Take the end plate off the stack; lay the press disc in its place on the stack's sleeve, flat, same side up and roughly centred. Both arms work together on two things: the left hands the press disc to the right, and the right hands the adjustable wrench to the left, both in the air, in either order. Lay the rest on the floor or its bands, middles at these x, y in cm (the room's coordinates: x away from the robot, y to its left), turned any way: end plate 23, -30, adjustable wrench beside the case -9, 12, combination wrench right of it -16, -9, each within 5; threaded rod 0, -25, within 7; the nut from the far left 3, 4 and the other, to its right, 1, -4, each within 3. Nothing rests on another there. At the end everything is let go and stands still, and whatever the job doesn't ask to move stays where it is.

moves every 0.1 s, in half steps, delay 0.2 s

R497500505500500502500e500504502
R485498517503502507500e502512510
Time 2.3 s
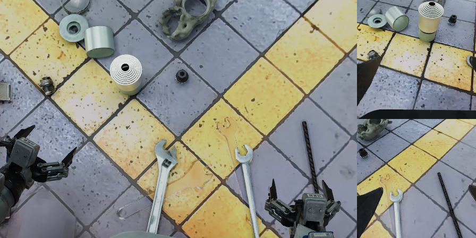C577 R565809294502560580600499498102e566731149 L439809317539559570589496454102e397723183

R466494535506506513500e502524520
R451490552510508519500e504536532
R433486567511508526500e506548542
R419484576510510533500e506556554
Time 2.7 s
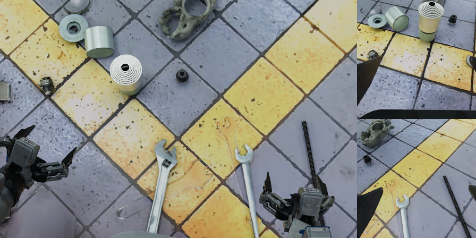C577 R562808297501558581600504496102e567733150 L439809317539559570589496454102e397723183

R403482581509508535500e508560566
R386482584507506537500e510564577
R373482583503504540500e513564589
R359484573499500539500e514562599
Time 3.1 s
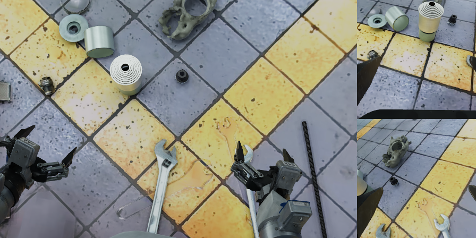C577 R546805312494552585596528489102e568744161 L439809317539559570589496454102e397723183

R349488563493498538500e514556609
R338494547488492535500e516550619
R335500531483486528500e518542627
R341514507477484520500e519532633
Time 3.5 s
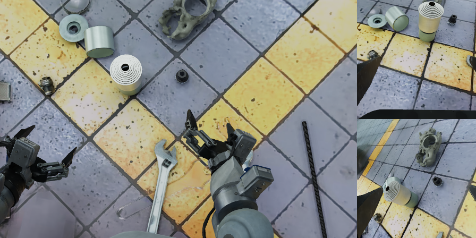C577 R518802326482550585583554486102e571756181 L439809317539559570589496454102e397723183

R351524487474480511500e519522635
R367540466470476504500e519510635
R395550452471476495500e521498634
R430564440469476485500e520488630
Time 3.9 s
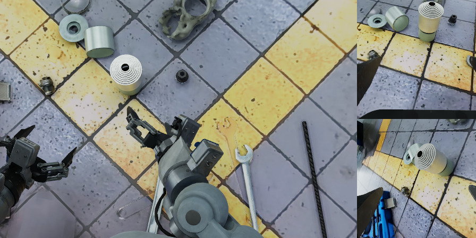C577 R482807326462562569574565482102e575763210 L439809317539559570589496454102e397723183

R461572432469478477500e518478627
R494576436472480471500e514470619
R525576438473482466500e514464609
R554572449477486464500e512460599
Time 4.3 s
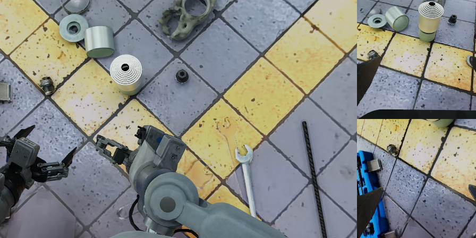C577 R469819314460578548581555480102e579761234 L439809317539559570589496454102e397723183

R572562458481488463500e512458587
R580552469483492464500e510460573
R580540479486494468500e507462562
R571528489489496474500e505468548
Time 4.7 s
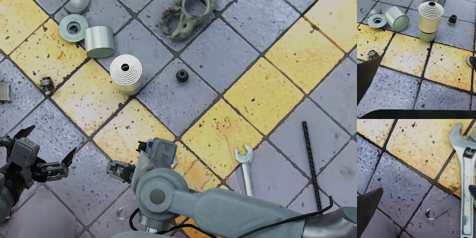C577 R481835300480595526595525481102e582753255 L439809317539559570589496454102e397723183

R556518494494498481500e504476534
R530510498498500490500e502486520
R512504500e499494508
R505502503
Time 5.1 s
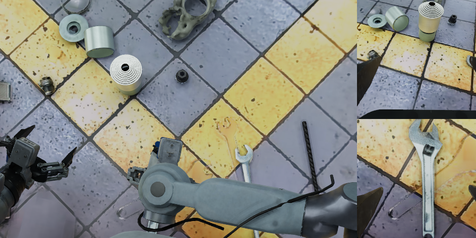C577 R493841297495598519598508482102e583747264 L439809317539559570589496454102e397723183

hold
hold
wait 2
R501514504500500498479
R501528506500500500479
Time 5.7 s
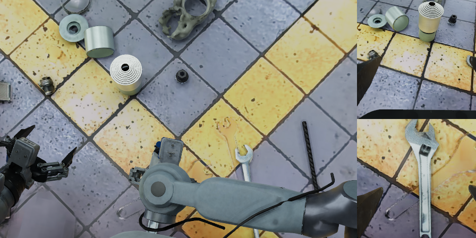C577 R494841297496598519598507482102e583747265 L439809317539559570589496454102e397723183

R501536506500500500464
R505540503498500498474
R499552506498498500471
R499562508500498500482
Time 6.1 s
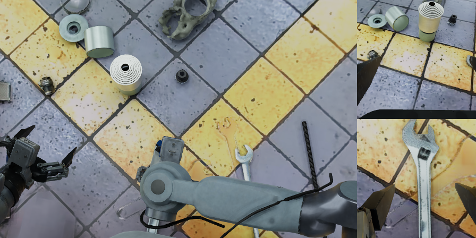C577 R495845299497598519598507481075e582747265 L439809317539559570589496454102e397723183

R503560506500500498490
R501554504
R501542504
R502532500
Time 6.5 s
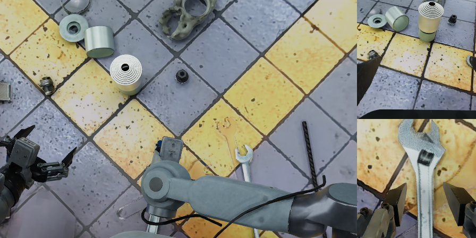C577 R494857301496598519598507482046e578749264 L439809317539559570589496454102e397723183

R500516500
R497506496
R499504496500500500460
R499504496500500500460
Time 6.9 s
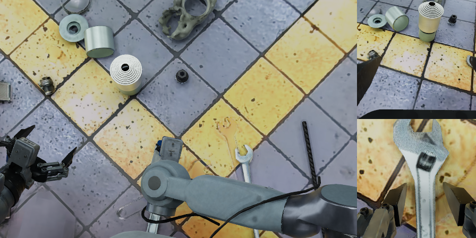C577 R494862302497598519598507482046e576750263 L439809317539559570589496454102e397723183

R499502494498500500465
R501502494498500500473
R501502496500500500473
R499502496500500500473
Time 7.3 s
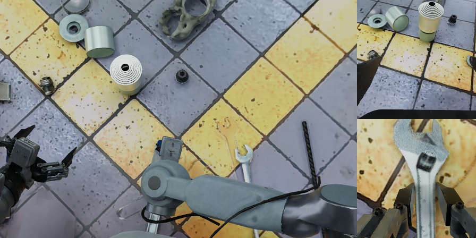C577 R494862302497598519598507482028e576750263 L439809317539559570589496454102e397723183

R499492494
R499480494
R495462497
R493446503
R493442507
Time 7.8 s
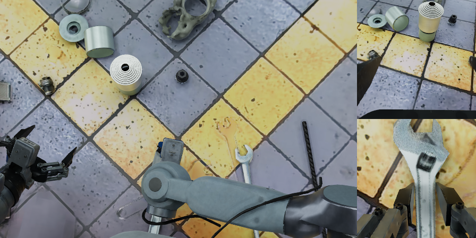C577 R495860300498598518598506482028e577750263 L439809317539559570589496454102e397723183

R493444505
R493464503
R491484504e501504494
R496496503e499506492
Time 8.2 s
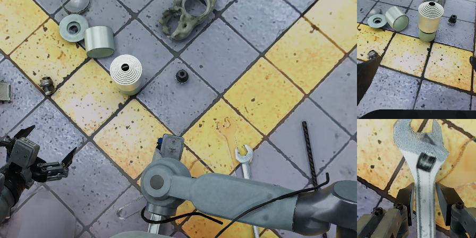C577 R495850301498598518598506482028e580748265 L439809317539559570589496454102e397723183

R496498499
hold
hold
hold
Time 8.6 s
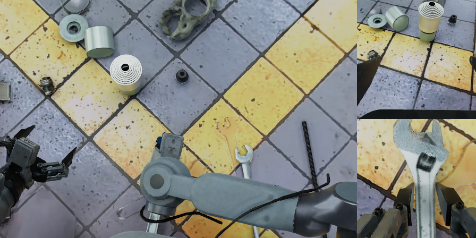C577 R495849301497598519598506482028e581748264 L439809317539559570589496454102e397724184

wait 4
R513492518500520500490 L529514495502506500494
R529482535500540500490 L557528489502512500494
R535478546500550500490 L587542484502518500485
R539482546500550500490 L601546485504522499488
R539482544500550500490 L610550481504522497483
R536482542500550500490e501490514 L609552482506522499488
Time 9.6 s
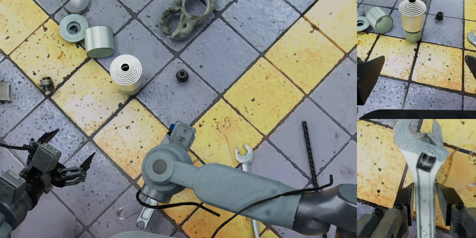C577 R500846308502598519589507455028e580749263 L452815314546558567583498445090e397728186

R532482539500546500490e500486522 L610554479504522497483
R530482543502538500490 L610554479504522497488
R517490527502522500490 L603548483504520497484
R508496511500506500490 L595546484502518498489
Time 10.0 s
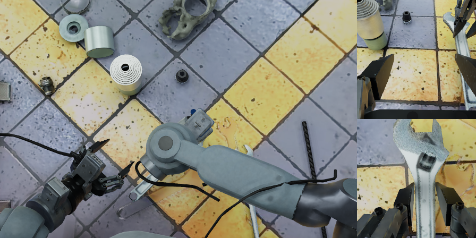C577 R507842316508598516569506428028e580748264 L475825310557555561573499432071e400737193

Re503486518 L573536488502516500489
R503500504e504484520 L557528491502512498494
R506498509 L528516497502506498500
R505500505 L510508498
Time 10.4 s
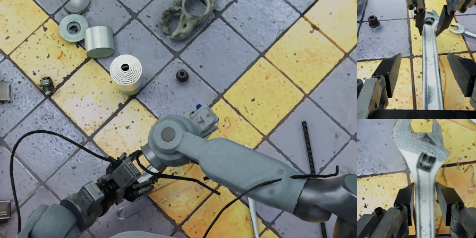C577 R508841317508598515564506424028e580747266 L492833307565553554564500423055e405744199

hold
hold
hold
hold
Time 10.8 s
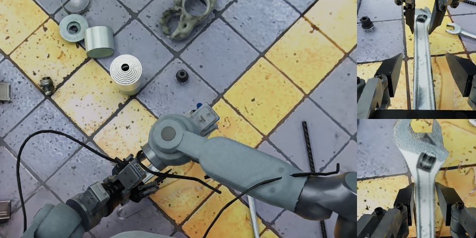C577 R508841318509598516564507424028e581746267 L495835307566553553563500422053e406746200

hold
hold
hold
L517514513
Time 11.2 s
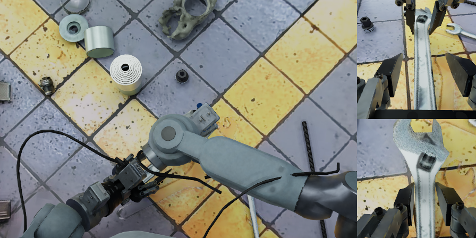C577 R508841318509598516564507424028e581746267 L495835307566553553563500422053e407747201

L531528527
L534530528
L529532525
L522526518
L517518513
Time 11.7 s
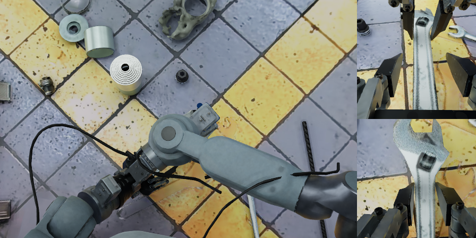C577 R508841318509598516564507424028e581746267 L500838311567552553562500422053e410751204

L505510507
L500504502
L498504500500498502460
L498502500500498502460
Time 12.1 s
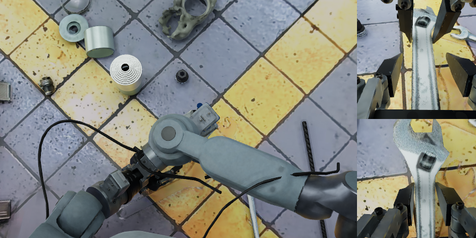C577 R508841318509598516564507424028e581746267 L504842314567552553562500422053e414754207

L499502496498500500460
L500500498498500500476
L500500498500500500476
L500500500500500500476
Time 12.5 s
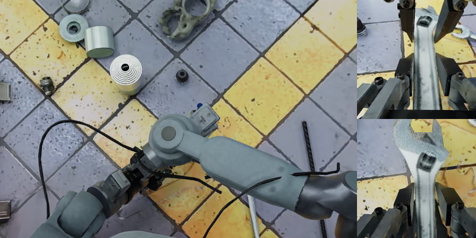C577 R508841318509598516564506424028e581746267 L504842314566553554563500422025e414754207

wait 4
R500500500500500500521
R500500500500500500521
R500500500500500500518
R499502494500500500506 L500496502
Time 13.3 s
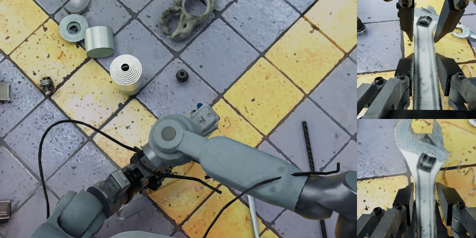C577 R508841318509598516564507424036e581746267 L503843314566553553563500422025e414754207

R499502494 L501496504
R499502494 L501496504
R499502496
R499502496
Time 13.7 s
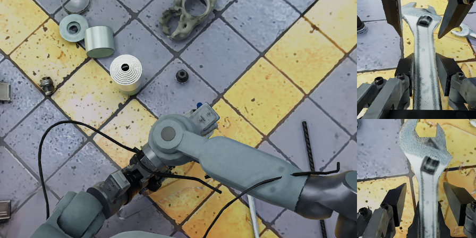C577 R508841319509598517564507424048e581746267 L503843313566553553563500422025e414754207

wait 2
R515474503500498498500
R528446507500494498500
R547458491502474498500 L463502499500492500490
R558482463502458498500e583452497 L426506497500482500490
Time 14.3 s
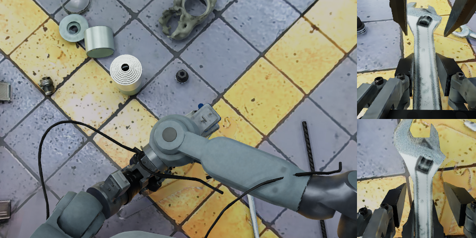C577 R509840317509598516565506424048e582745267 L503843313566553553563500422025e414754207

R564506439501452496500e584450491 L388518490498476502490
R559510444503450495500 L377520486498474500490
R558516438501452494495 L370522488498472502490
R558516438501452496495 L369524486498472502490
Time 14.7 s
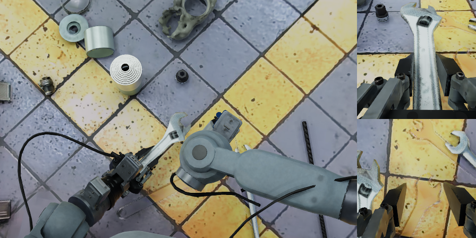C577 R522836310507598520584505446048e599736265 L488843314559552562573500431025e412750201

R558514438503452495494 L369522484498472502490e483472473
R562516438503452495500 L367524484498472502490e483474477
R557516436502452498500 L377524486498476502490
R562516438501454496500 L385526485498476502490
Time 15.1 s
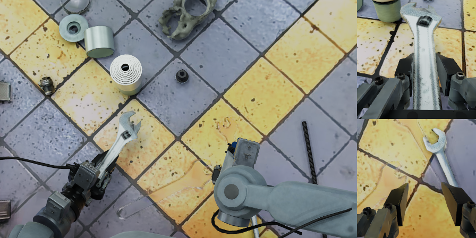C577 R535840298503597524598502479042e612728259 L462846312545552573585500448025e409744195

R549514446501462496500 L408538489498480502490
R541512456502470498500 L431554488496486501490
R521504480502484500500 L462560491498492500490
R511500494 L477558498
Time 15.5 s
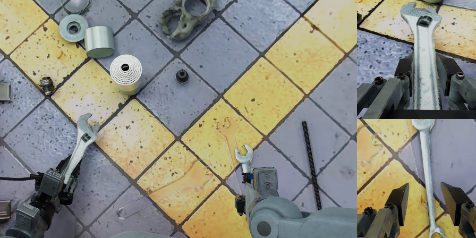C577 R545843286497597525599500510041e621720252 L441852311533552579592500461025e409743193

R499496504 L491548498
R499498504 L497536494
L499520496
L499510496
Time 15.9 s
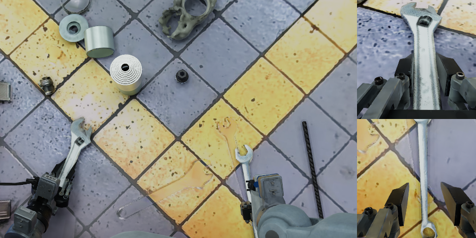C577 R547844284496597525599500514041e623718250 L437861311531552580593500464025e411747197

L500504498498500500523
L499504496498500500523
L499504496498500500519
L499506494498500500506
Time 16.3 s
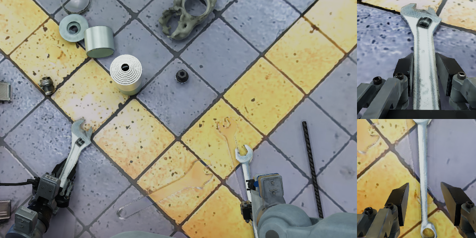C577 R547844284496597526599500514041e623718251 L437862311531552580593500464034e412748198

L499506494
L497504496
hold
hold
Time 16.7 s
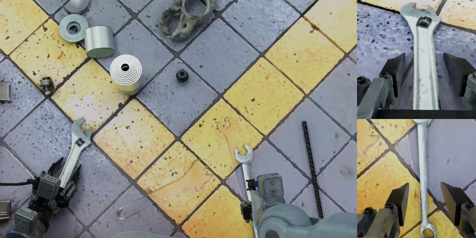C577 R547844284496597526599500514041e623719251 L437862310531552579593500464047e411748198

R500536510 L495472495
R497572519 L490440492496502501500
R505582517 L473434531489518506506
R507572517 L461440576481532510506
R506554513 L446446614483536515509
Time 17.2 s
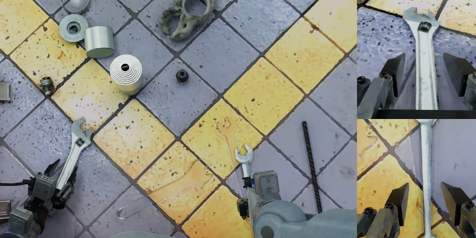C577 R546852287495597526599501515041e620722253 L436857309533557576592499461048e407744197

R506542509 L455462616481538516507
R505524503 L454472612481538516509
R504508499 L448476613481536520507
R502504498500502500460 L448482603484534521509
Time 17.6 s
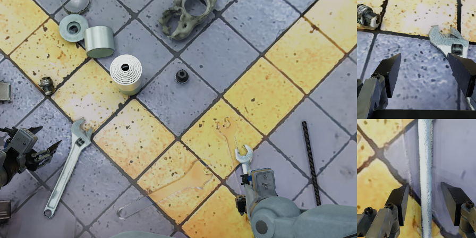C577 R546861289496597526599500515041e615727255 L427850325543570557581499441057e390739212

R502506498500502500460 L453482598485532519506
R499506496500500500472 L461488576487524517506
R501506496500500500486 L467488563492518514500
R501506496498500500486 L483498530495510507500
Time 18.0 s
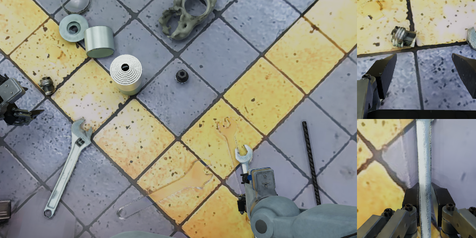C577 R547862290496596526599500514015e615728255 L416846347544584533561500420068e383737243

R501506494498502500486 L494498511
R501494494
R503484493
R501464496
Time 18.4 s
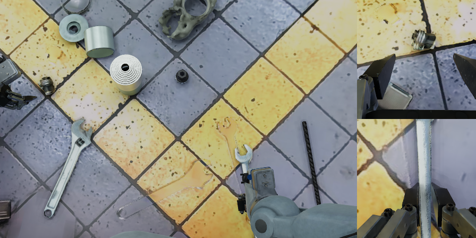C577 R547862290496597526599500514015e615727255 L413845353542586528556500417070e383736252

R498450502
R494446503
R494446503
R496468503
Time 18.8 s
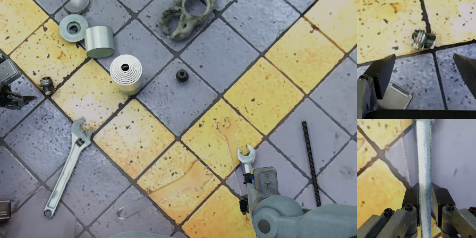C577 R547855289497597525599499514015e618724254 L413845353542586528556500417070e383736252

R496488503
hold
hold
R464498494500494500490 L516532509
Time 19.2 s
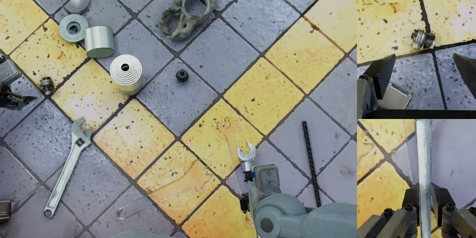C577 R547850289496597525599500514015e619722254 L413845353542586528556500417070e384737253

R429498491500490500490 L532564518500504500500
R387498484500486502490 L539570521
R379498482500486500490 L524558522500502500500
R372500481498484502490 L516544519
R377500484498484502490 L513534514
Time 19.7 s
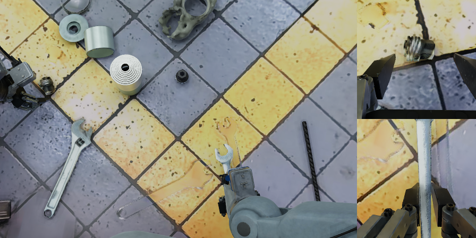C577 R531850288496597526598499521015e611728260 L419856355543586527553500415070e391742258

R381500485500486500490 L504516509
R377500484500486500490 L499504506
R387504484500486500490 L499498506500500500460
R398506486500488500490 L501498506502500500460
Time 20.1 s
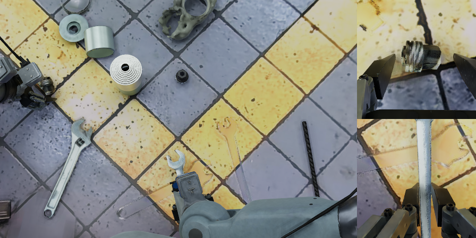C577 R506849285492597525595500532015e594737268 L422862357543587526553500415070e396745263

R421526490500492500490 L501498506502500500460
R437542491500492500490e443542478 L500498502500500500460
R471552495e466538468 L500498502500500500460
R487554494 L500500502500500500460
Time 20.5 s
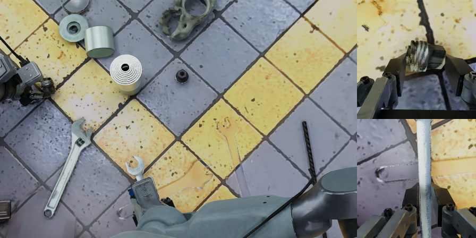C577 R486852282489596524592500540015e578744270 L421862357542587527553500415042e396745263

R498542498 L500488502
R502530500 L500478502
R500516498e500516478 L500460502
R495506497e503516475 L502450500
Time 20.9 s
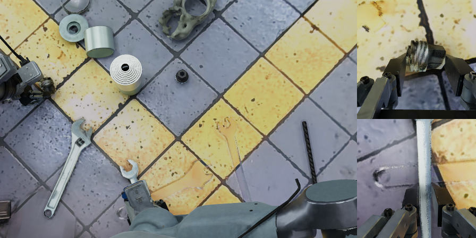C577 R483860282490597524591499541015e574749266 L421861357542587526553500415042e396745263

R497502494498502500522 L502446502
R500500498500500500522 L504448501
R502500498500500500518 L504470499
R501502496500500500506e504506489 L504490499
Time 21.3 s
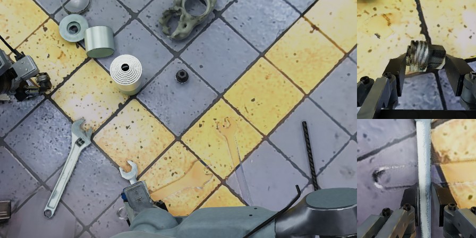C577 R483862282490597524591500541024e573751263 L421851358542587526553500415042e390742259

Re504506489
R501502496
hold
hold
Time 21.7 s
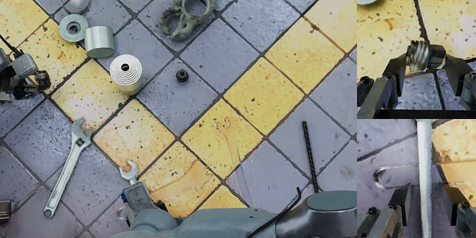C577 R483862282489596524591500541036e574752262 L421849358542587527553500415042e389741258

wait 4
R506464499 L537500479
R513428495 L574500458
R555430500503504504500 L610498435500500498490
R598452502505508505500 L623494428
R631476502505510503500e619456462 L625494428502500498490
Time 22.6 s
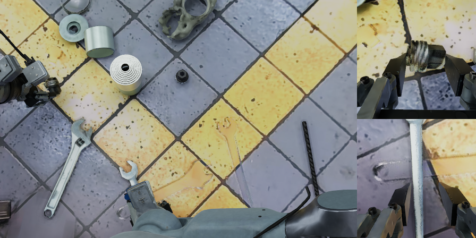C577 R487854281490597524592499540036e580749262 L430849352541587527554500416042e389742252

R624482499505510505500e612450457 L620494433
R626486499507510503500 L601510442
R628488501507510503500 L585526452500500498490
R628488501505510503500 L549544468
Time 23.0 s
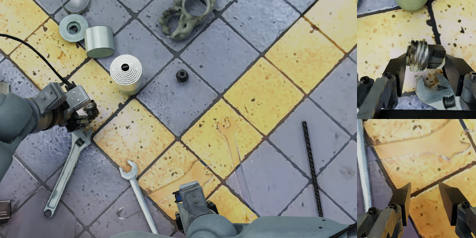C577 R514850282491595529594499533036e603740254 L453849338541587528555500417042e391746242

R631488502507510503500 L525554483
R631488502507510503500 L502550498
R634492499504510501500 L498536502
R635490505506510501500 L497518505
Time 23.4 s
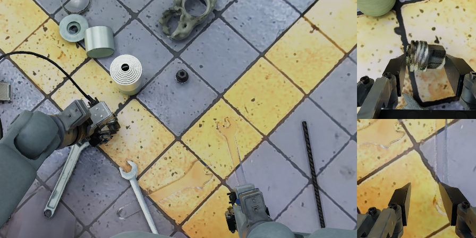C577 R541848282491594534596500526036e621725243 L463858332542586527555499417042e397751239

R635490505508512501500 L498506502
R631492504506512501500 L501500504502500502523
R627494503506510501500 L503500504502500500523
R603494507506508499500 L504498501500500500520
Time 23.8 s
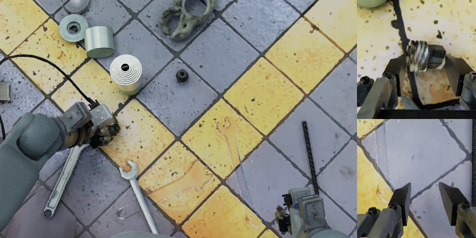C577 R569846282492592538598500519036e632711231 L462861332542587528556500417043e399752239

R582496503504506497500 L500500500500500500507
R538496505
R515498505
R497498505
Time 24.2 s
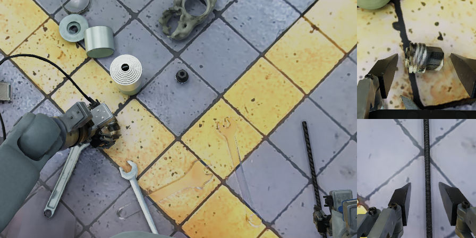C577 R586845282494591541599500514036e636702224 L463861333542587528556500417064e399752239

R497498505
R497500505
R497500505
R496500503
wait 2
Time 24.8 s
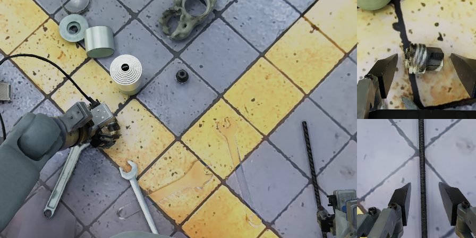C577 R588845283495591542599499514036e636703224 L463861333542586528556500417064e398752239

R497534515 L494464499
R495566529 L489426498500498500500
R499574529 L472412538500478502506
R508566523 L462416570500458502506
R507550517 L456436592500450502509
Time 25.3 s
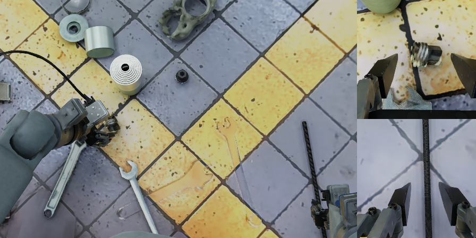C577 R587853287494590542599500514036e634708228 L460852334540587529559500420065e396749238

R506538511 L454456594498448500507
R505520505 L455468598498446500510
R504508499 L427482601493440507507e437426630
R503506495498500500464 L420488604491434508510e479456616
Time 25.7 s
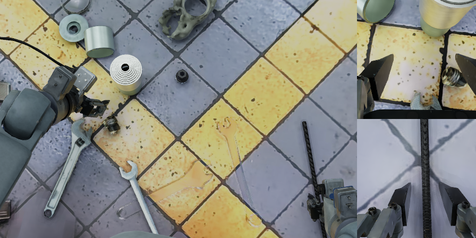C577 R587862291494590542599499514036e630715233 L453841351529587540582498443076e396749242

R503508493498500500464 L419488611491432508507e514484599
R502506491498500500476 L429492611495438507510e545514579
R501504492498500498491 L448500601496446503507
R501504492498500498491 L457508577496456499508
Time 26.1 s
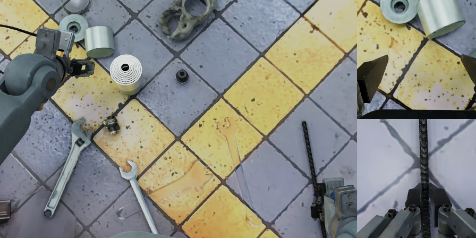C577 R587862291494590543599500514010e630716234 L439838371507590544599500485087e393743262

R501504492498500500491 L461506564498464498505
R501494492 L474504535498480500500e510486541
R502484491 L494502511e483474528
R501464496 L490500502
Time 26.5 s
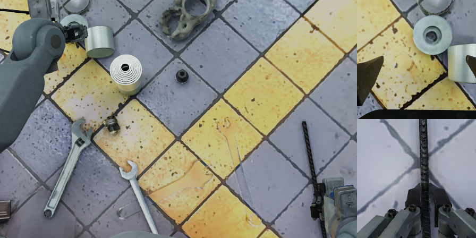C577 R587862291494590542599500514010e630715233 L432839385495591542599499514095e404747272

R499448504
R497446505
R494448503 Le479472518
R496468503 Le479472518
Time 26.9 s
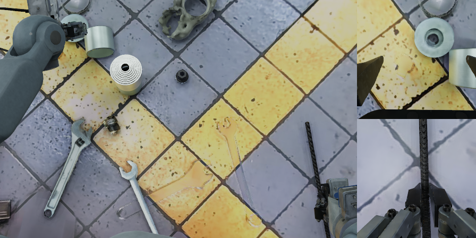C577 R588855290494591541599500514010e633710231 L431839386493591542599500515096e402744275

R495486505 L494498503
R499496504 L504502497
R501498504 L499504496
R501498504 L499502496
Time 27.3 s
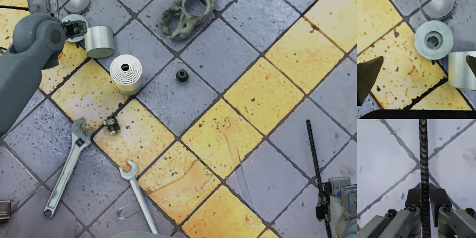C577 R587850290494591541599500514010e634707229 L431839387493590542599500515096e400742277

R503498504
hold
hold
hold
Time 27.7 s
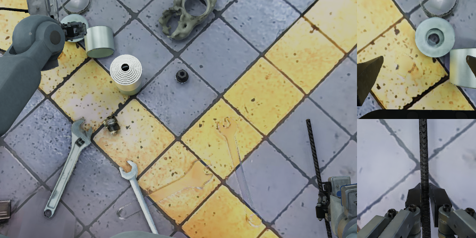C577 R587850290494591542599500514010e634707229 L431839386493591541599500515096e400741277

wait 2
R462498513
R422498529
R376496543
R366498545
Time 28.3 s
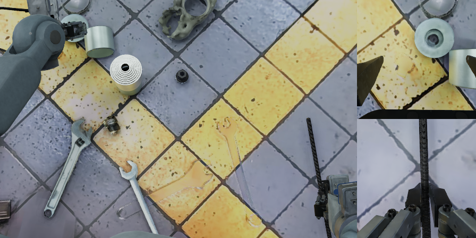C577 R584850292496591542599498513010e633709231 L431839386493591542599500515096e400741277

R364498546500496502491
R364498544
R374500542
R379502539
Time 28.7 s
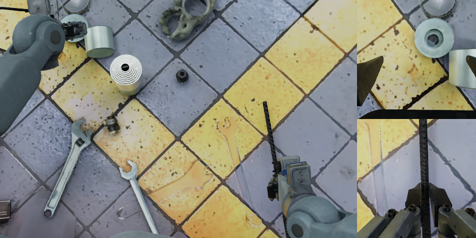C577 R561849301495591542599499514010e626719242 L431839386493591542599500515096e400741277

R402518532
R420534527
R458552514
R482560503500498498491
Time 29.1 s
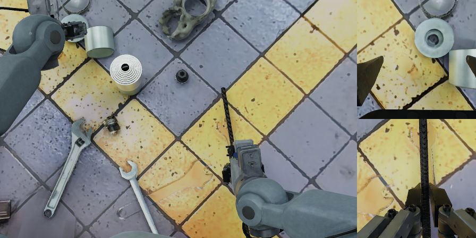C577 R535851310493590542599500515010e612731254 L431839386493591542599500515096e400741277

R500552498
R499538496
R499520496
R497508496
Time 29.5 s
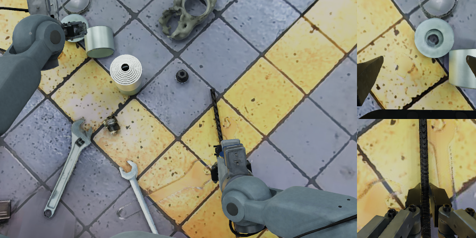C577 R531860312494591542599499516010e605737257 L431839386493591542599500515096e400741277

R495502495498500502523
R493502495498500502523
R497502496500500500518
R499502496500500500505
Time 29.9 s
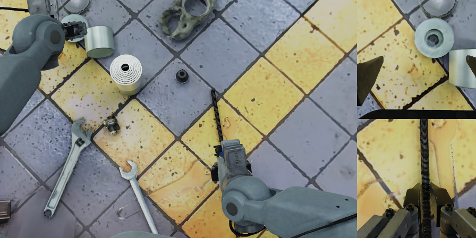C577 R531862312494591542599499516013e604738257 L431839386493591542599500515096e400741277

R497502494
R497502494
R497502496
hold
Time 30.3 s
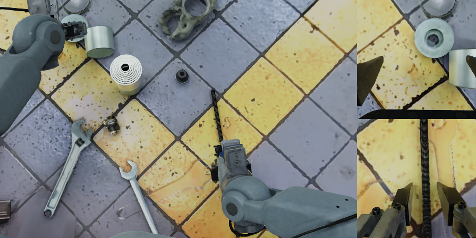C577 R531862312494591542599499516031e604738257 L431839386493591542599500515096e400741277

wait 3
R498466500
R496430503502498502500
R476432557517482505508
R454454602528470507508
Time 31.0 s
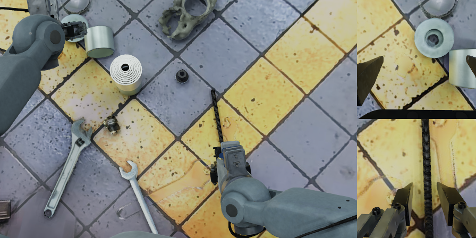C577 R531860311494591541599499516031e605737257 L431839386493591542599500515096e400741277

R455478620530468507513
R458492626530468507509
R468498622528470507512
R471496615526472509508
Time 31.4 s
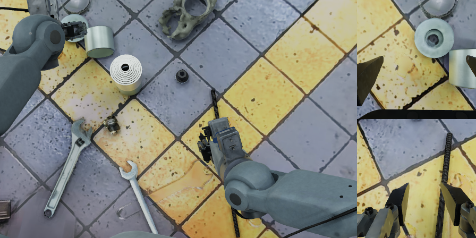C577 R520849330477581555593501537043e604733263 L431839386493591542599500515096e400741277

R483498595520478508508
R492500575515484505505
R504502542508494501500
R509502517
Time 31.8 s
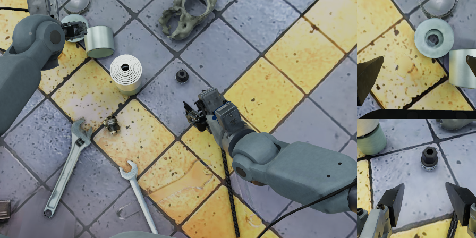C577 R512848349459568561584501555054e598734269 L431839386493591542599500515096e400741277

R505500505
R503498504
R503498504
R503498504
R503498504
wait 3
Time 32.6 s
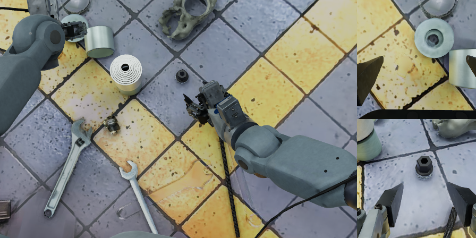C577 R512849353459567562583500556056e596734270 L431839386493591542599500515096e400741277

hold
R486524523
R472550544
R470556548
R488554543
R496540535
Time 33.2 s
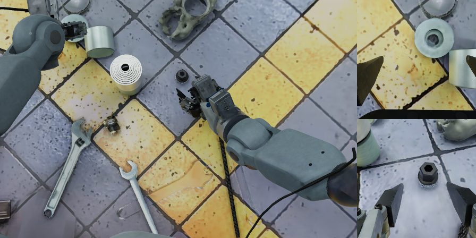C577 R507854358458567561582500557056e588738273 L431839386493591542599500515096e400741277

R497530525
R500518512
R502508502
R502504498500500500460
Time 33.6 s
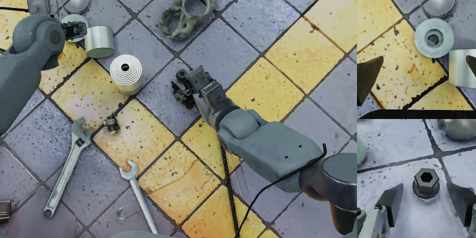C577 R505861365459567562583499556056e576742274 L431839386493591542599500515096e400741277

R500502498500500500460
R500502498500500500460
R500502498500500500469
R500502498500500500469
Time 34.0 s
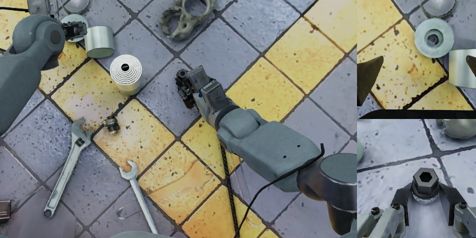C577 R505861365459567562583499556032e575742274 L431839386493591542599500515096e400741277

R500502498500500500469
R500492498
R500480498
R498460500
R497444507
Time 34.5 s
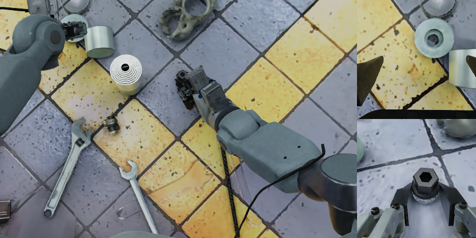C577 R505861364459567562583499556032e577742274 L431839386493591542599500515096e400741277

R495440505e545478500
R493442503e540480497
R493462503
R493482505
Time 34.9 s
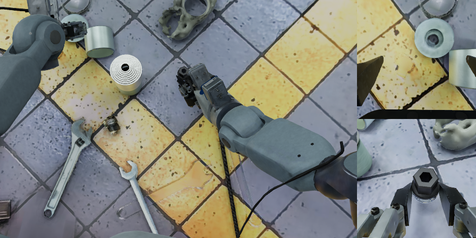C577 R506852364460568562583499556032e584738274 L431839386493591542599500515096e400741277

R497494505
R501496504
R501496504
R501496504
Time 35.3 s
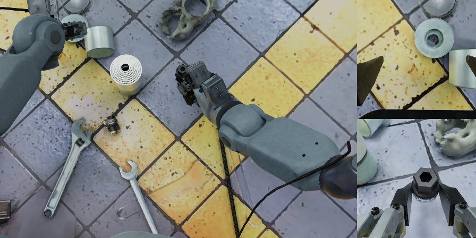C577 R505849364459567562583499556032e586737274 L431839386493591542599500515096e400741277

R501496504
R500496502
hold
hold
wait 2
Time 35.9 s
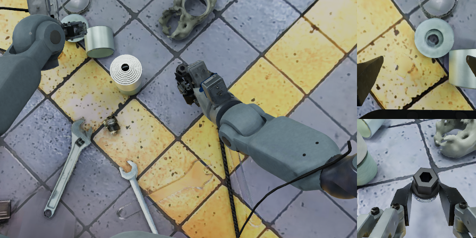C577 R505848365459567562583499556032e587737274 L431839386493591542599500515096e400741277

R477500466500486500490
R454500429500472500490
R434502394500462502490
R425498382500458502490
R427498381498460500490
R428498387498462500490
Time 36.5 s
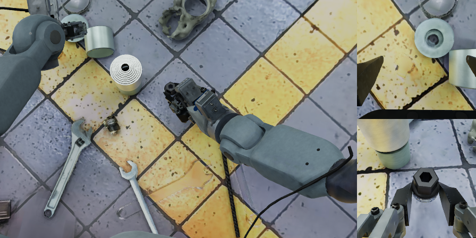C577 R496848349447567553570498572032e589735274 L431839386493591542599500515096e400741277

R439514403498466502490
R448532418498472502490
R470550451500484500490
R487560474500492500490
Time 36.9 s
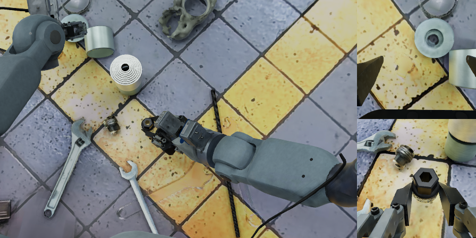C577 R484849330436567538551499586032e590734275 L431839386493591542599500515096e400741277

R500552490
R505540495
R502522498
R499508496
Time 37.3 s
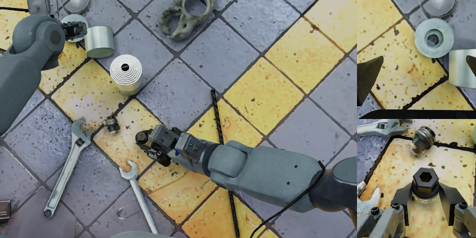C577 R480859324433566533544499590032e583740274 L431839386493591542599500515096e400741277

R497502494500500500522e502508489
R495500495498500500522e504510487
R497502493498500500519
R499502494500500500507
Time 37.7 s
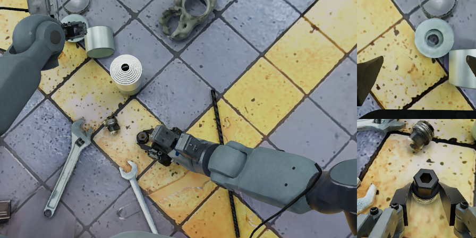C577 R480861325433567534544498590040e582741273 L431839386493591542599500515096e400741277

R499502494
hold
hold
hold
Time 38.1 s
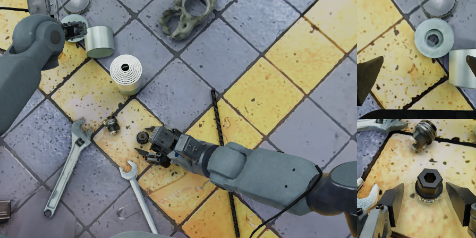C577 R480861324433567533544499590054e582742272 L431839386493591542599500515096e400741277

hold
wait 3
R507468497
R513436494
R512400518500506502507
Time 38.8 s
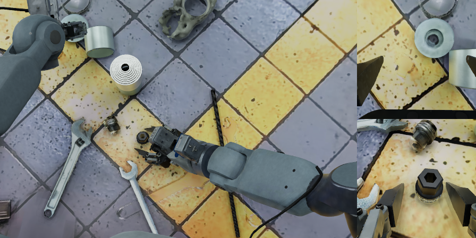C577 R480860323434567533544499590054e583741272 L431839386493591542599500515096e400741277

R502382532501512504507
R492386565503522506520
R485402584503528506517
R484414588503528506524
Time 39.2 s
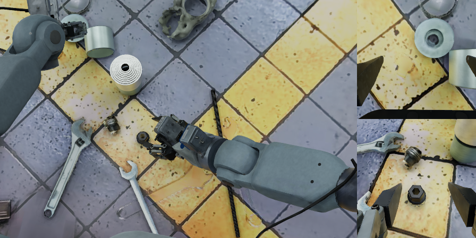C577 R484842328437567538551499586062e594733273 L431839386493591542599500515096e400741277

R489420585503528504516
R490436567502522502517
R487448549505516503510
R493474526502508502506
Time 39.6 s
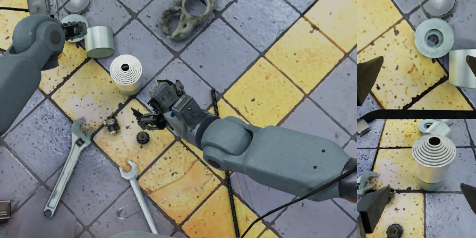C577 R483826345445565552568500573088e595730275 L431839386493591542599500515096e400741277

R495490507
hold
R498496502
R499498504
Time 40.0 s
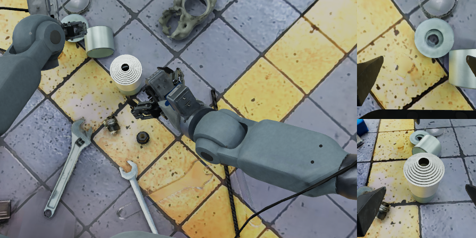C577 R481822349447564555572499570096e594730276 L431839386493591542599500515096e400741277

R499498504
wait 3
R481524520
R461548542
R461554544
R475552541
R486540533
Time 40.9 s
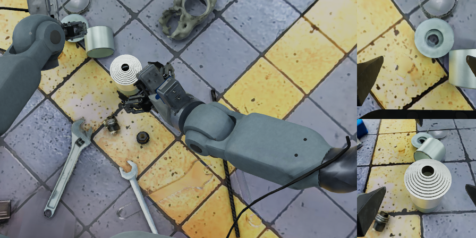C577 R475827355446564555571500570096e586732279 L431839386493591542599500515096e400741277

R488532525
R496518513
R501508504
R502504500500502500460
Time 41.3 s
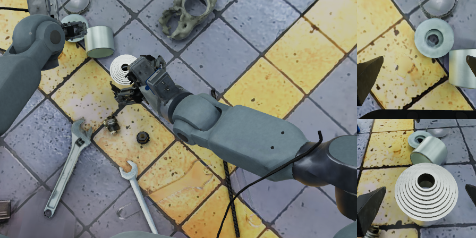C577 R471833361447564555571499570096e577735280 L431839386493591542599500515096e400741277

R500502498500500500460
R499502496500500500460
R500502498500500500460
R500502498500500500460
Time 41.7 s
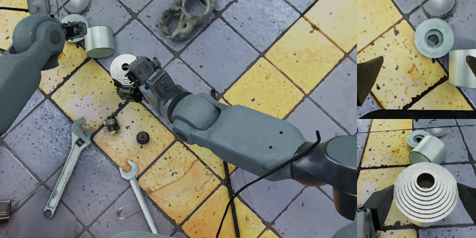C577 R471834361447564555572499570075e576736280 L431839386493591542599500515096e400741277

R500500498500500500460
R500494498
R500488498
R500476500e513500494
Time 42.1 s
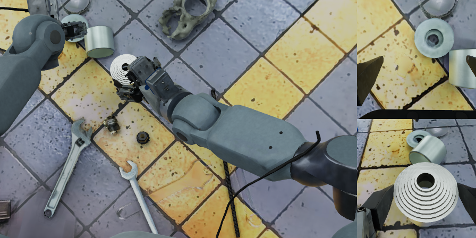C577 R471834361447564555572499570075e577736280 L431839386493591542599500515096e400741277

R499462506e517496495
R495458507
R493458505
R495470507
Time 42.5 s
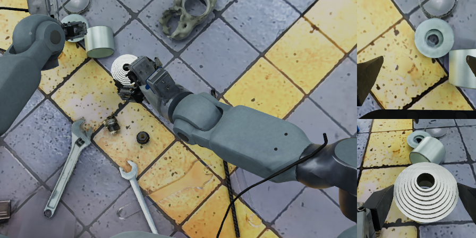C577 R472831360448565555572499569075e579736279 L431839386493591542599500515096e400741277

R498482511
R499490506
R499490506
R499490508
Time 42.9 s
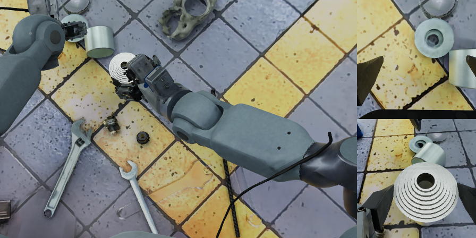C577 R471827360447565555572499570075e580735280 L431839386493591542599500515096e400741277

R499490508
R499492506
R498496502
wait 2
R542496504500502500490 L513506506500478500500
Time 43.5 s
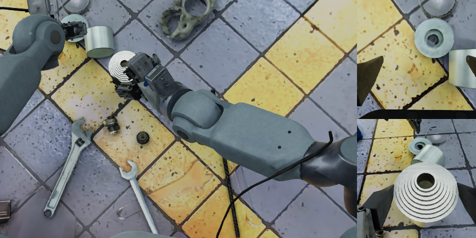C577 R471826360447565555572499570075e582734279 L431839386493591542599500515096e401742278

R583494507500506500490 L526514509500454500500
R620500512500508500490 L547518512500448498500
R626504509500508502490 L537516511500448500500
R625524507500508500490 L531514513500446500500e588518536
R623542506500506500490 L532516510500448498500
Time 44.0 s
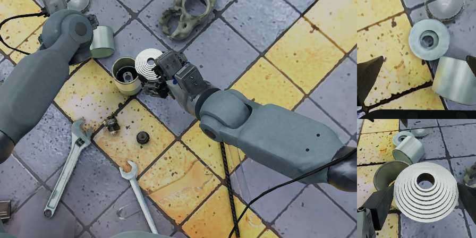C577 R490826362449565557575499566075e592731276 L437842388480590538589501545096e414748281

R623556504500506500490 L518510509500472500500
R631568504500508498490 L502506502498492500500
R631566504500508498490 L489502498
R631564504500508498490
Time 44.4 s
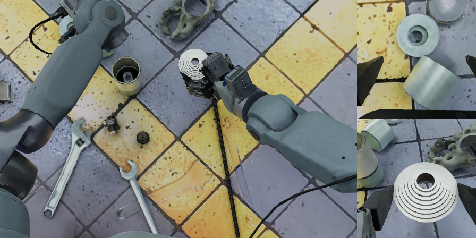C577 R515834364452564560578500563075e602730269 L443844390471590531574500567096e428750287

R629558504500510498490
R627552505498510498490
R603556505498506498490
R585564507500506498490
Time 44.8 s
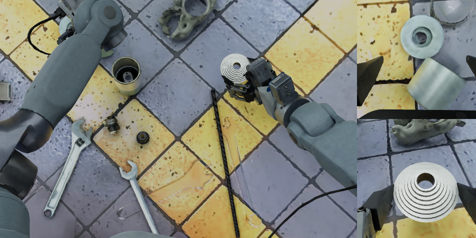C577 R540845365455564562581500559075e604732265 L441844390471590531573501568096e428750287

R549568501
R526568497
R514552497
R512538498
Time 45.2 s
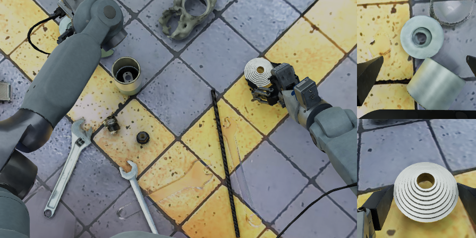C577 R552856366457564563582500557075e599737264 L441844390471590531573501568096e428750287

R512522498
R507510497
R503504495500500500520
R501504496500500500520
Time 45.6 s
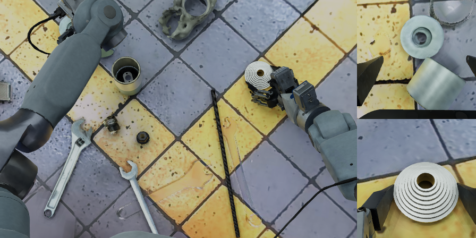C577 R554862367457564564583499556075e592742265 L441844390471591531573501568096e428750287

R501506496500500500517
R503508493498500498506
R501506492
R499504494
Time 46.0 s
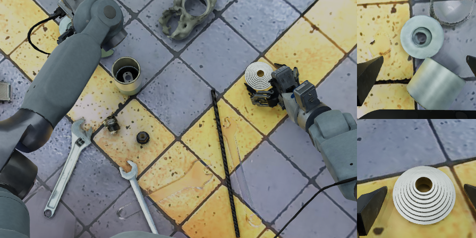C577 R554862367457564564583499556093e591742265 L442844390471591531573501568096e428750287

R504502497
hold
hold
hold
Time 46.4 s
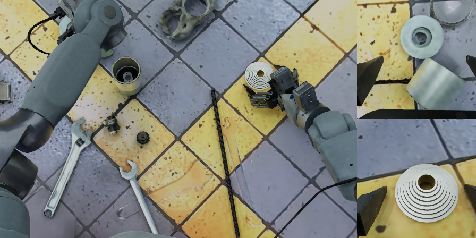C577 R554862366457564564583499556094e592742265 L442844390471591531573501568096e428750287

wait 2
L492530510
L481560520
L472568513
L469562510
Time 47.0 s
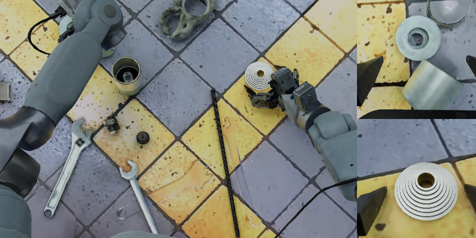C577 R554863366458564564583499556094e592742265 L442847392472591532574499568096e430749289

L477546508
L480534504
L482524503
L486520503
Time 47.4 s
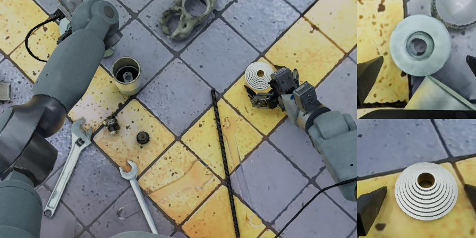C577 R554863366458564564583499556094e592742265 L438858395472591531574500568096e438746294

L490510502
L494502499
L496500501502500500460
L498500502502500500460
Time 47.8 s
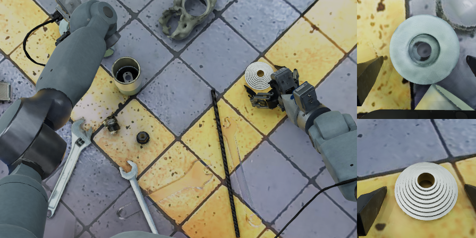C577 R554863366458564564583499556094e592742265 L437862395471591530573501568096e441745297

L498502498500500500460
L498502498500500500460
L498502498500500500460
L500502498500500500460
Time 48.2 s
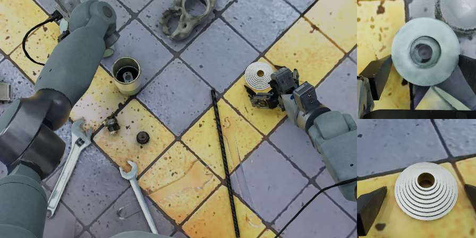C577 R554863366458564564583499556094e592742265 L436861396471591531573500568075e441745297

L496492501
L494482501
L491460508
L493444518
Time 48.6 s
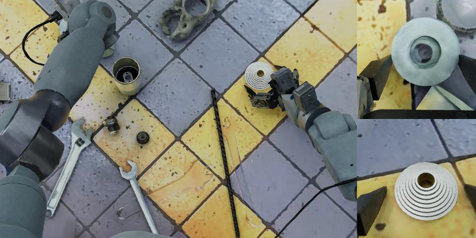C577 R554863366458564564583499556094e592742265 L436861395471591530573501568075e439745296

L497438525
L498440521
L501462514
L502482512
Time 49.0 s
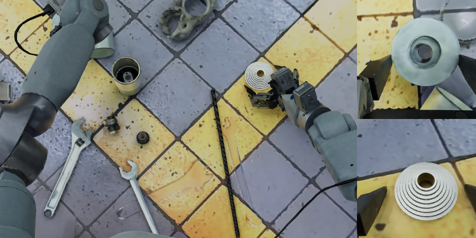C577 R554863366458564564583499556094e592742265 L433852395471591530573501568075e433746294

L503494506
L503494506
L503494506
L501496506
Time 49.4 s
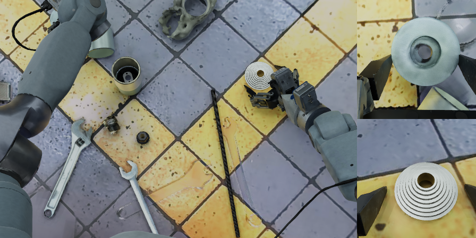C577 R554863366458564564583499556094e592742265 L433849396471591531573500568075e431746293

L501496504
L501496504
hold
hold
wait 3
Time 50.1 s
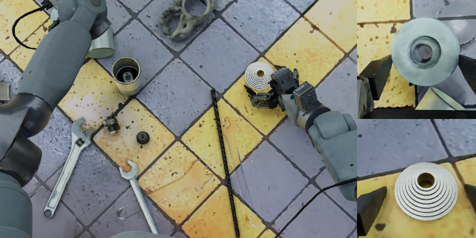C577 R554863366458564564583499556094e592742265 L433849397471591531573500568075e429746292

L513478483500522502490
L528456466500544502490
L539450458500552500490
L549448456500554498490
L552448460502554498490
L547454457502554498490
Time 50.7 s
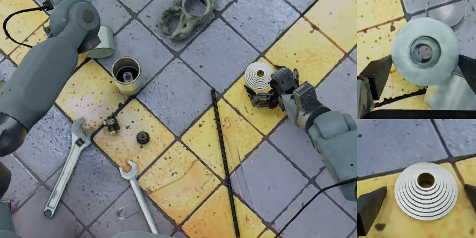C577 R554863366458564564583499556094e592742265 L437840391480591537590502544075e416746284

L544464453500554500490e418450485
L540468454500554500490e420438497
L541472456500554500490
L541472458500552500490
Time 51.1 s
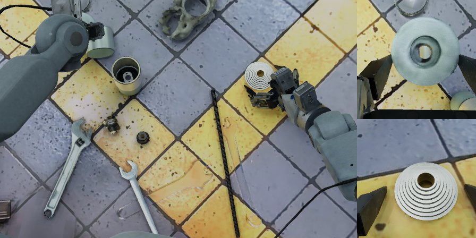C577 R554863366458564564583499556094e592741265 L446832382497591542600500506075e399740279

R501474496 L542480453500552500490
R504448489 L539482456500552500490e456434516
R478426480503492504500 L538488454500552500490e464430523
R443418466503484506500 L533488461502552500490
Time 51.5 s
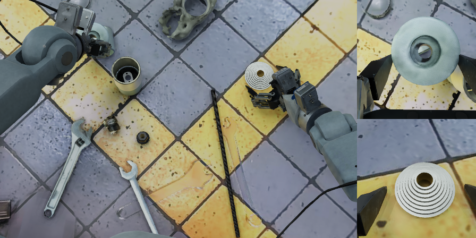C577 R556860365459565564583498555094e596739264 L454827373514591540595500467075e389729278

R415430457501478506500 L537494457500552500490
R404440455501476504500 L536496455498550500490
R400446454503474504500 L537494457498550500490e495458525
R404446453503474506500 L535494459500552500490e497458529
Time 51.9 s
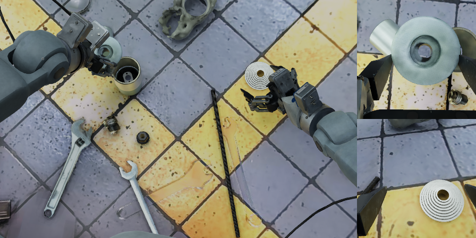C577 R549847360453564561578499562094e609730261 L460825366526591534578501437075e383719281

R410448454503476506500 L533496461500550500490
R410448454503476504500 L533498457500550498490
R410448454501476504500 L533500459500550498490
R408446456501474504500 L533500459500550500490
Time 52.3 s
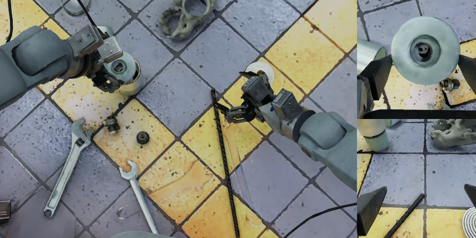C577 R528835349440561551564499577094e613724262 L469824356538591519544501410075e383711287

R410448454501474504500 L535500459500550500490
R410448454503476506500 L535502459498550500490
R417452457501478506500 L533504461498550500490
R425458459501478504500 L533502461500550500490
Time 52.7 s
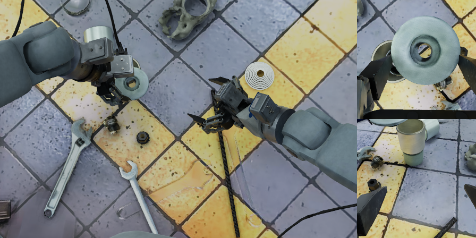C577 R513826342432560542551499586094e614721264 L475824348542590505511501401075e386709292

R442466470502484502500 L530502462500548500490
R453474476500488502500 L530504464500544500490
R473486487498492502500e495490515 L517504483500522500490
R489494496 L503502495
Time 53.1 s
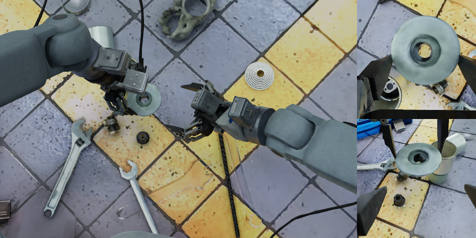C577 R498817333425558532538499592094e612718268 L483825338540591488470501405075e392709299

L496500499
hold
hold
hold
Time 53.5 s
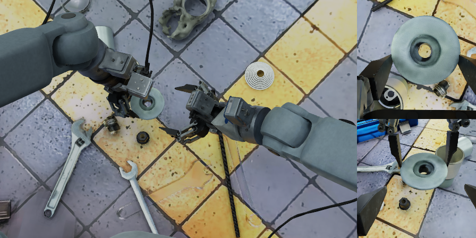C577 R496816332424557530536499593094e611718269 L484825337539591486464501407075e394709300

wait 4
R483512505
R468526512
R464528513
R474526513
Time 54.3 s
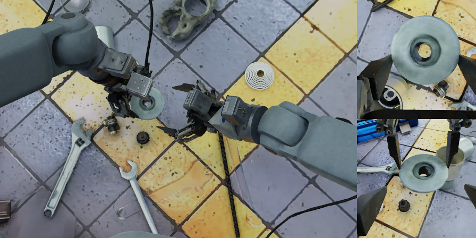C577 R493818333423557529535500594094e610719271 L484825337540591485464501407075e394709300

R480520512
R485516509
R493508507
R499504504
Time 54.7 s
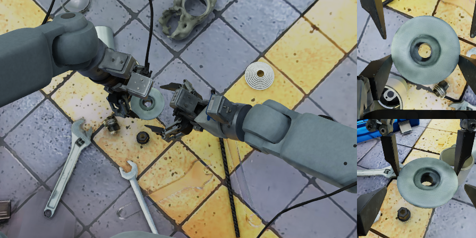C577 R487822335423557529535500594094e604723273 L484825337540591485464501407075e394709300

R500502502502502500460
R500500500500502500460
R499500496500500500460
R502500500500500500460
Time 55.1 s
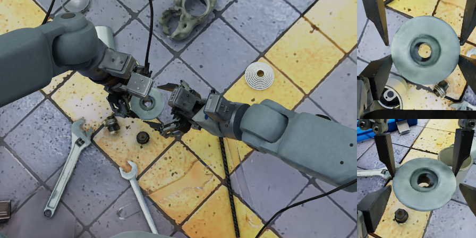C577 R487823336424557530536499593079e603723274 L484825337540591485464501407075e394709300

R502500500500500500460
R502500500500500500460
hold
hold
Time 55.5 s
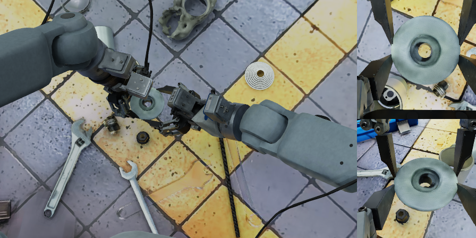C577 R486823336424557530536499593074e603724274 L484825337540591485464500407075e394709300

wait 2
L500502500500502500520
L500502500500500500520
L498502500500500500517
R496498501 L498502502500500500505
R496498501
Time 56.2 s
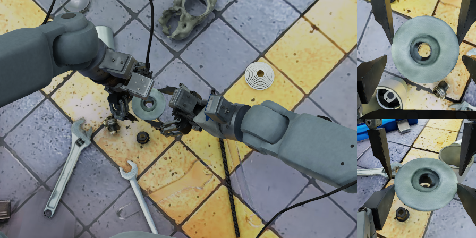C577 R487823335424557530536499593074e603724274 L485825337540590485464501407090e394709300

R496498501
R496498501
hold
hold
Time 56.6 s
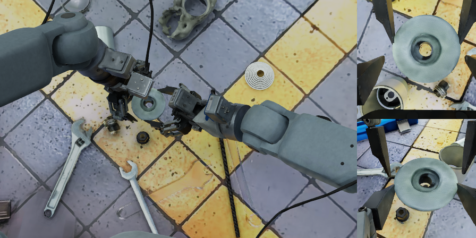C577 R487823335424557530536499593074e603724274 L484825337540590485464501407093e394708300

L484474503498498500500
L469448508
L440436515502484500500
L419438511502474500500
R478500537500504500490 L398458499502468500500
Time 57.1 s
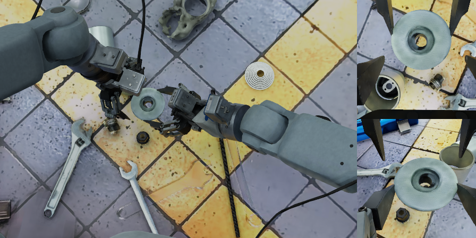C577 R487823335424557530536499593074e602724274 L479819337540590485467499406093e390705297

R459502573500508500490 L402468498502464500500
R451502588500510500490 L409478491500466500500e445476421
R459510587500510498490 L421482490500470500500e456478429
R470522571500508498490 L440486493500476500500
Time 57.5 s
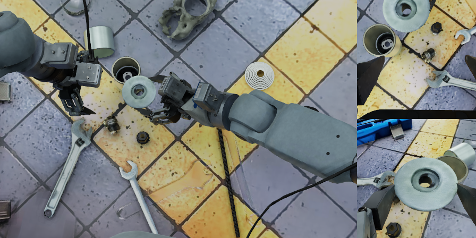C577 R480823344424557532539500592074e596726278 L458810338542591496491500400093e376697283

R476526557 L452488495500484500500
R492534532500504500490 L477492496500492498500
R501532516 L494498499
R507522503
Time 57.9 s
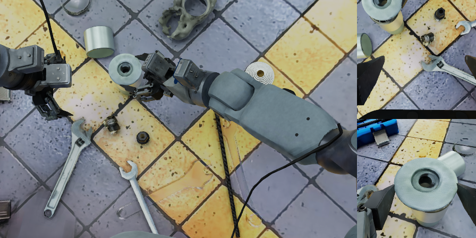C577 R473826357426557535543499590074e584729282 L446808337542591503506500400093e369693273

R502508500
R500500500500500500521
R500500500500500500521
R502502498500500498518
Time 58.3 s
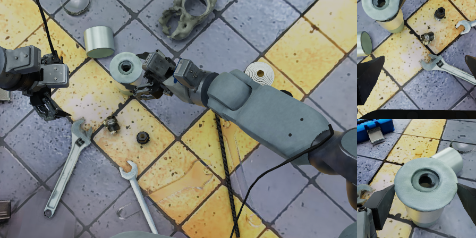C577 R473830359426557536544499590074e581731282 L446808337543590503507500400093e369692272

R504504497500500498506
R504504497
R504504499
R504504499
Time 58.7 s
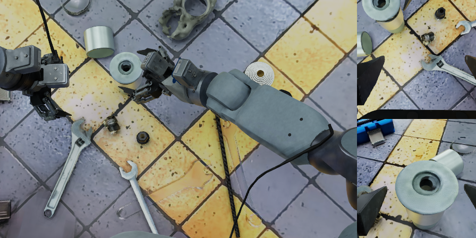C577 R473829359426557537544499590093e581731282 L446808337543590503507500400093e369692272

R504502499
hold
hold
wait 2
R522482486
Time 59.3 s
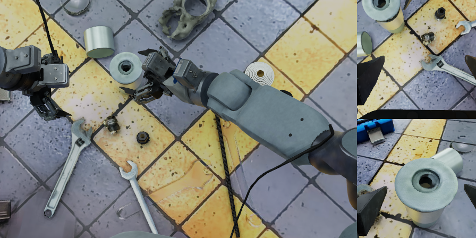C577 R473829359426557537544499590093e581731282 L446808337543590503507500400093e369692272

R546464473
R556452443
R547446412
R525456396
R510464399
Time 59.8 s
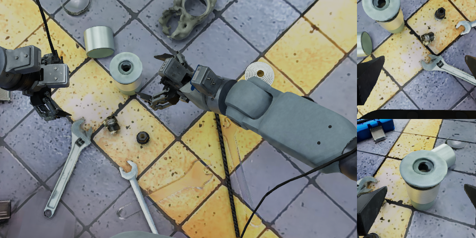C577 R484823352428558538545498589093e595726278 L446808337543590503507500400093e369692272

R501474418
R502482436
R500490465
R497498484
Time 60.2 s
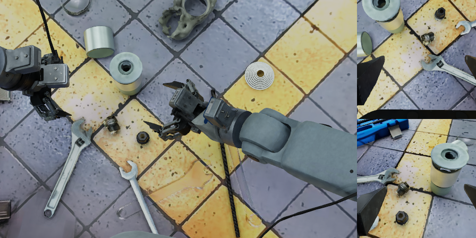C577 R488817335427557537544498590093e607722271 L446808337543590503507500400093e369692272

R497500496
hold
hold
hold
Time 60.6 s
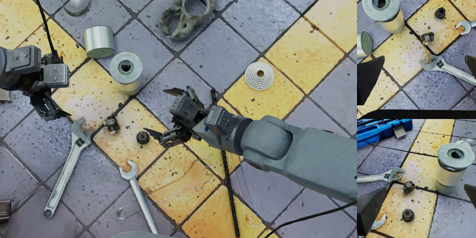C577 R488816332426557537544499590093e609721269 L446808337543590503507500400093e369692272

hold
hold
hold
hold
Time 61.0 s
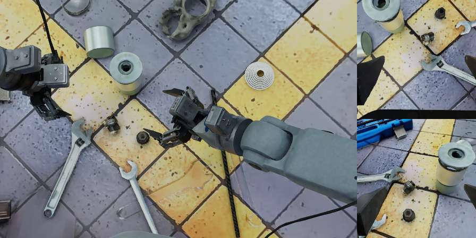C577 R488816331426557537544499590093e609721269 L446808337543590503507500400093e369692272

hold
hold
hold
hold
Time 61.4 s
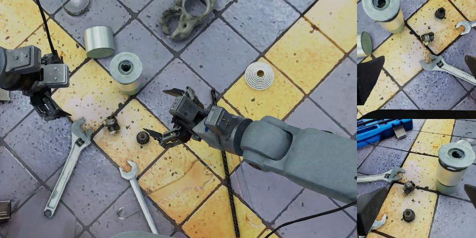C577 R488816331426557537544499590093e609721269 L446808337543590503507500400093e369692272

hold
hold
hold
hold
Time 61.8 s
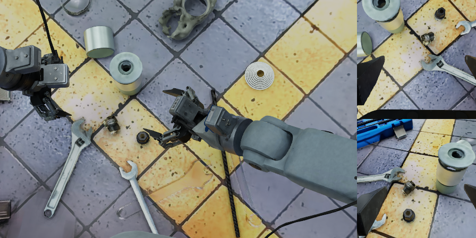C577 R488816331426557537544499590093e609721269 L446808337543590503507500400093e369692272

done
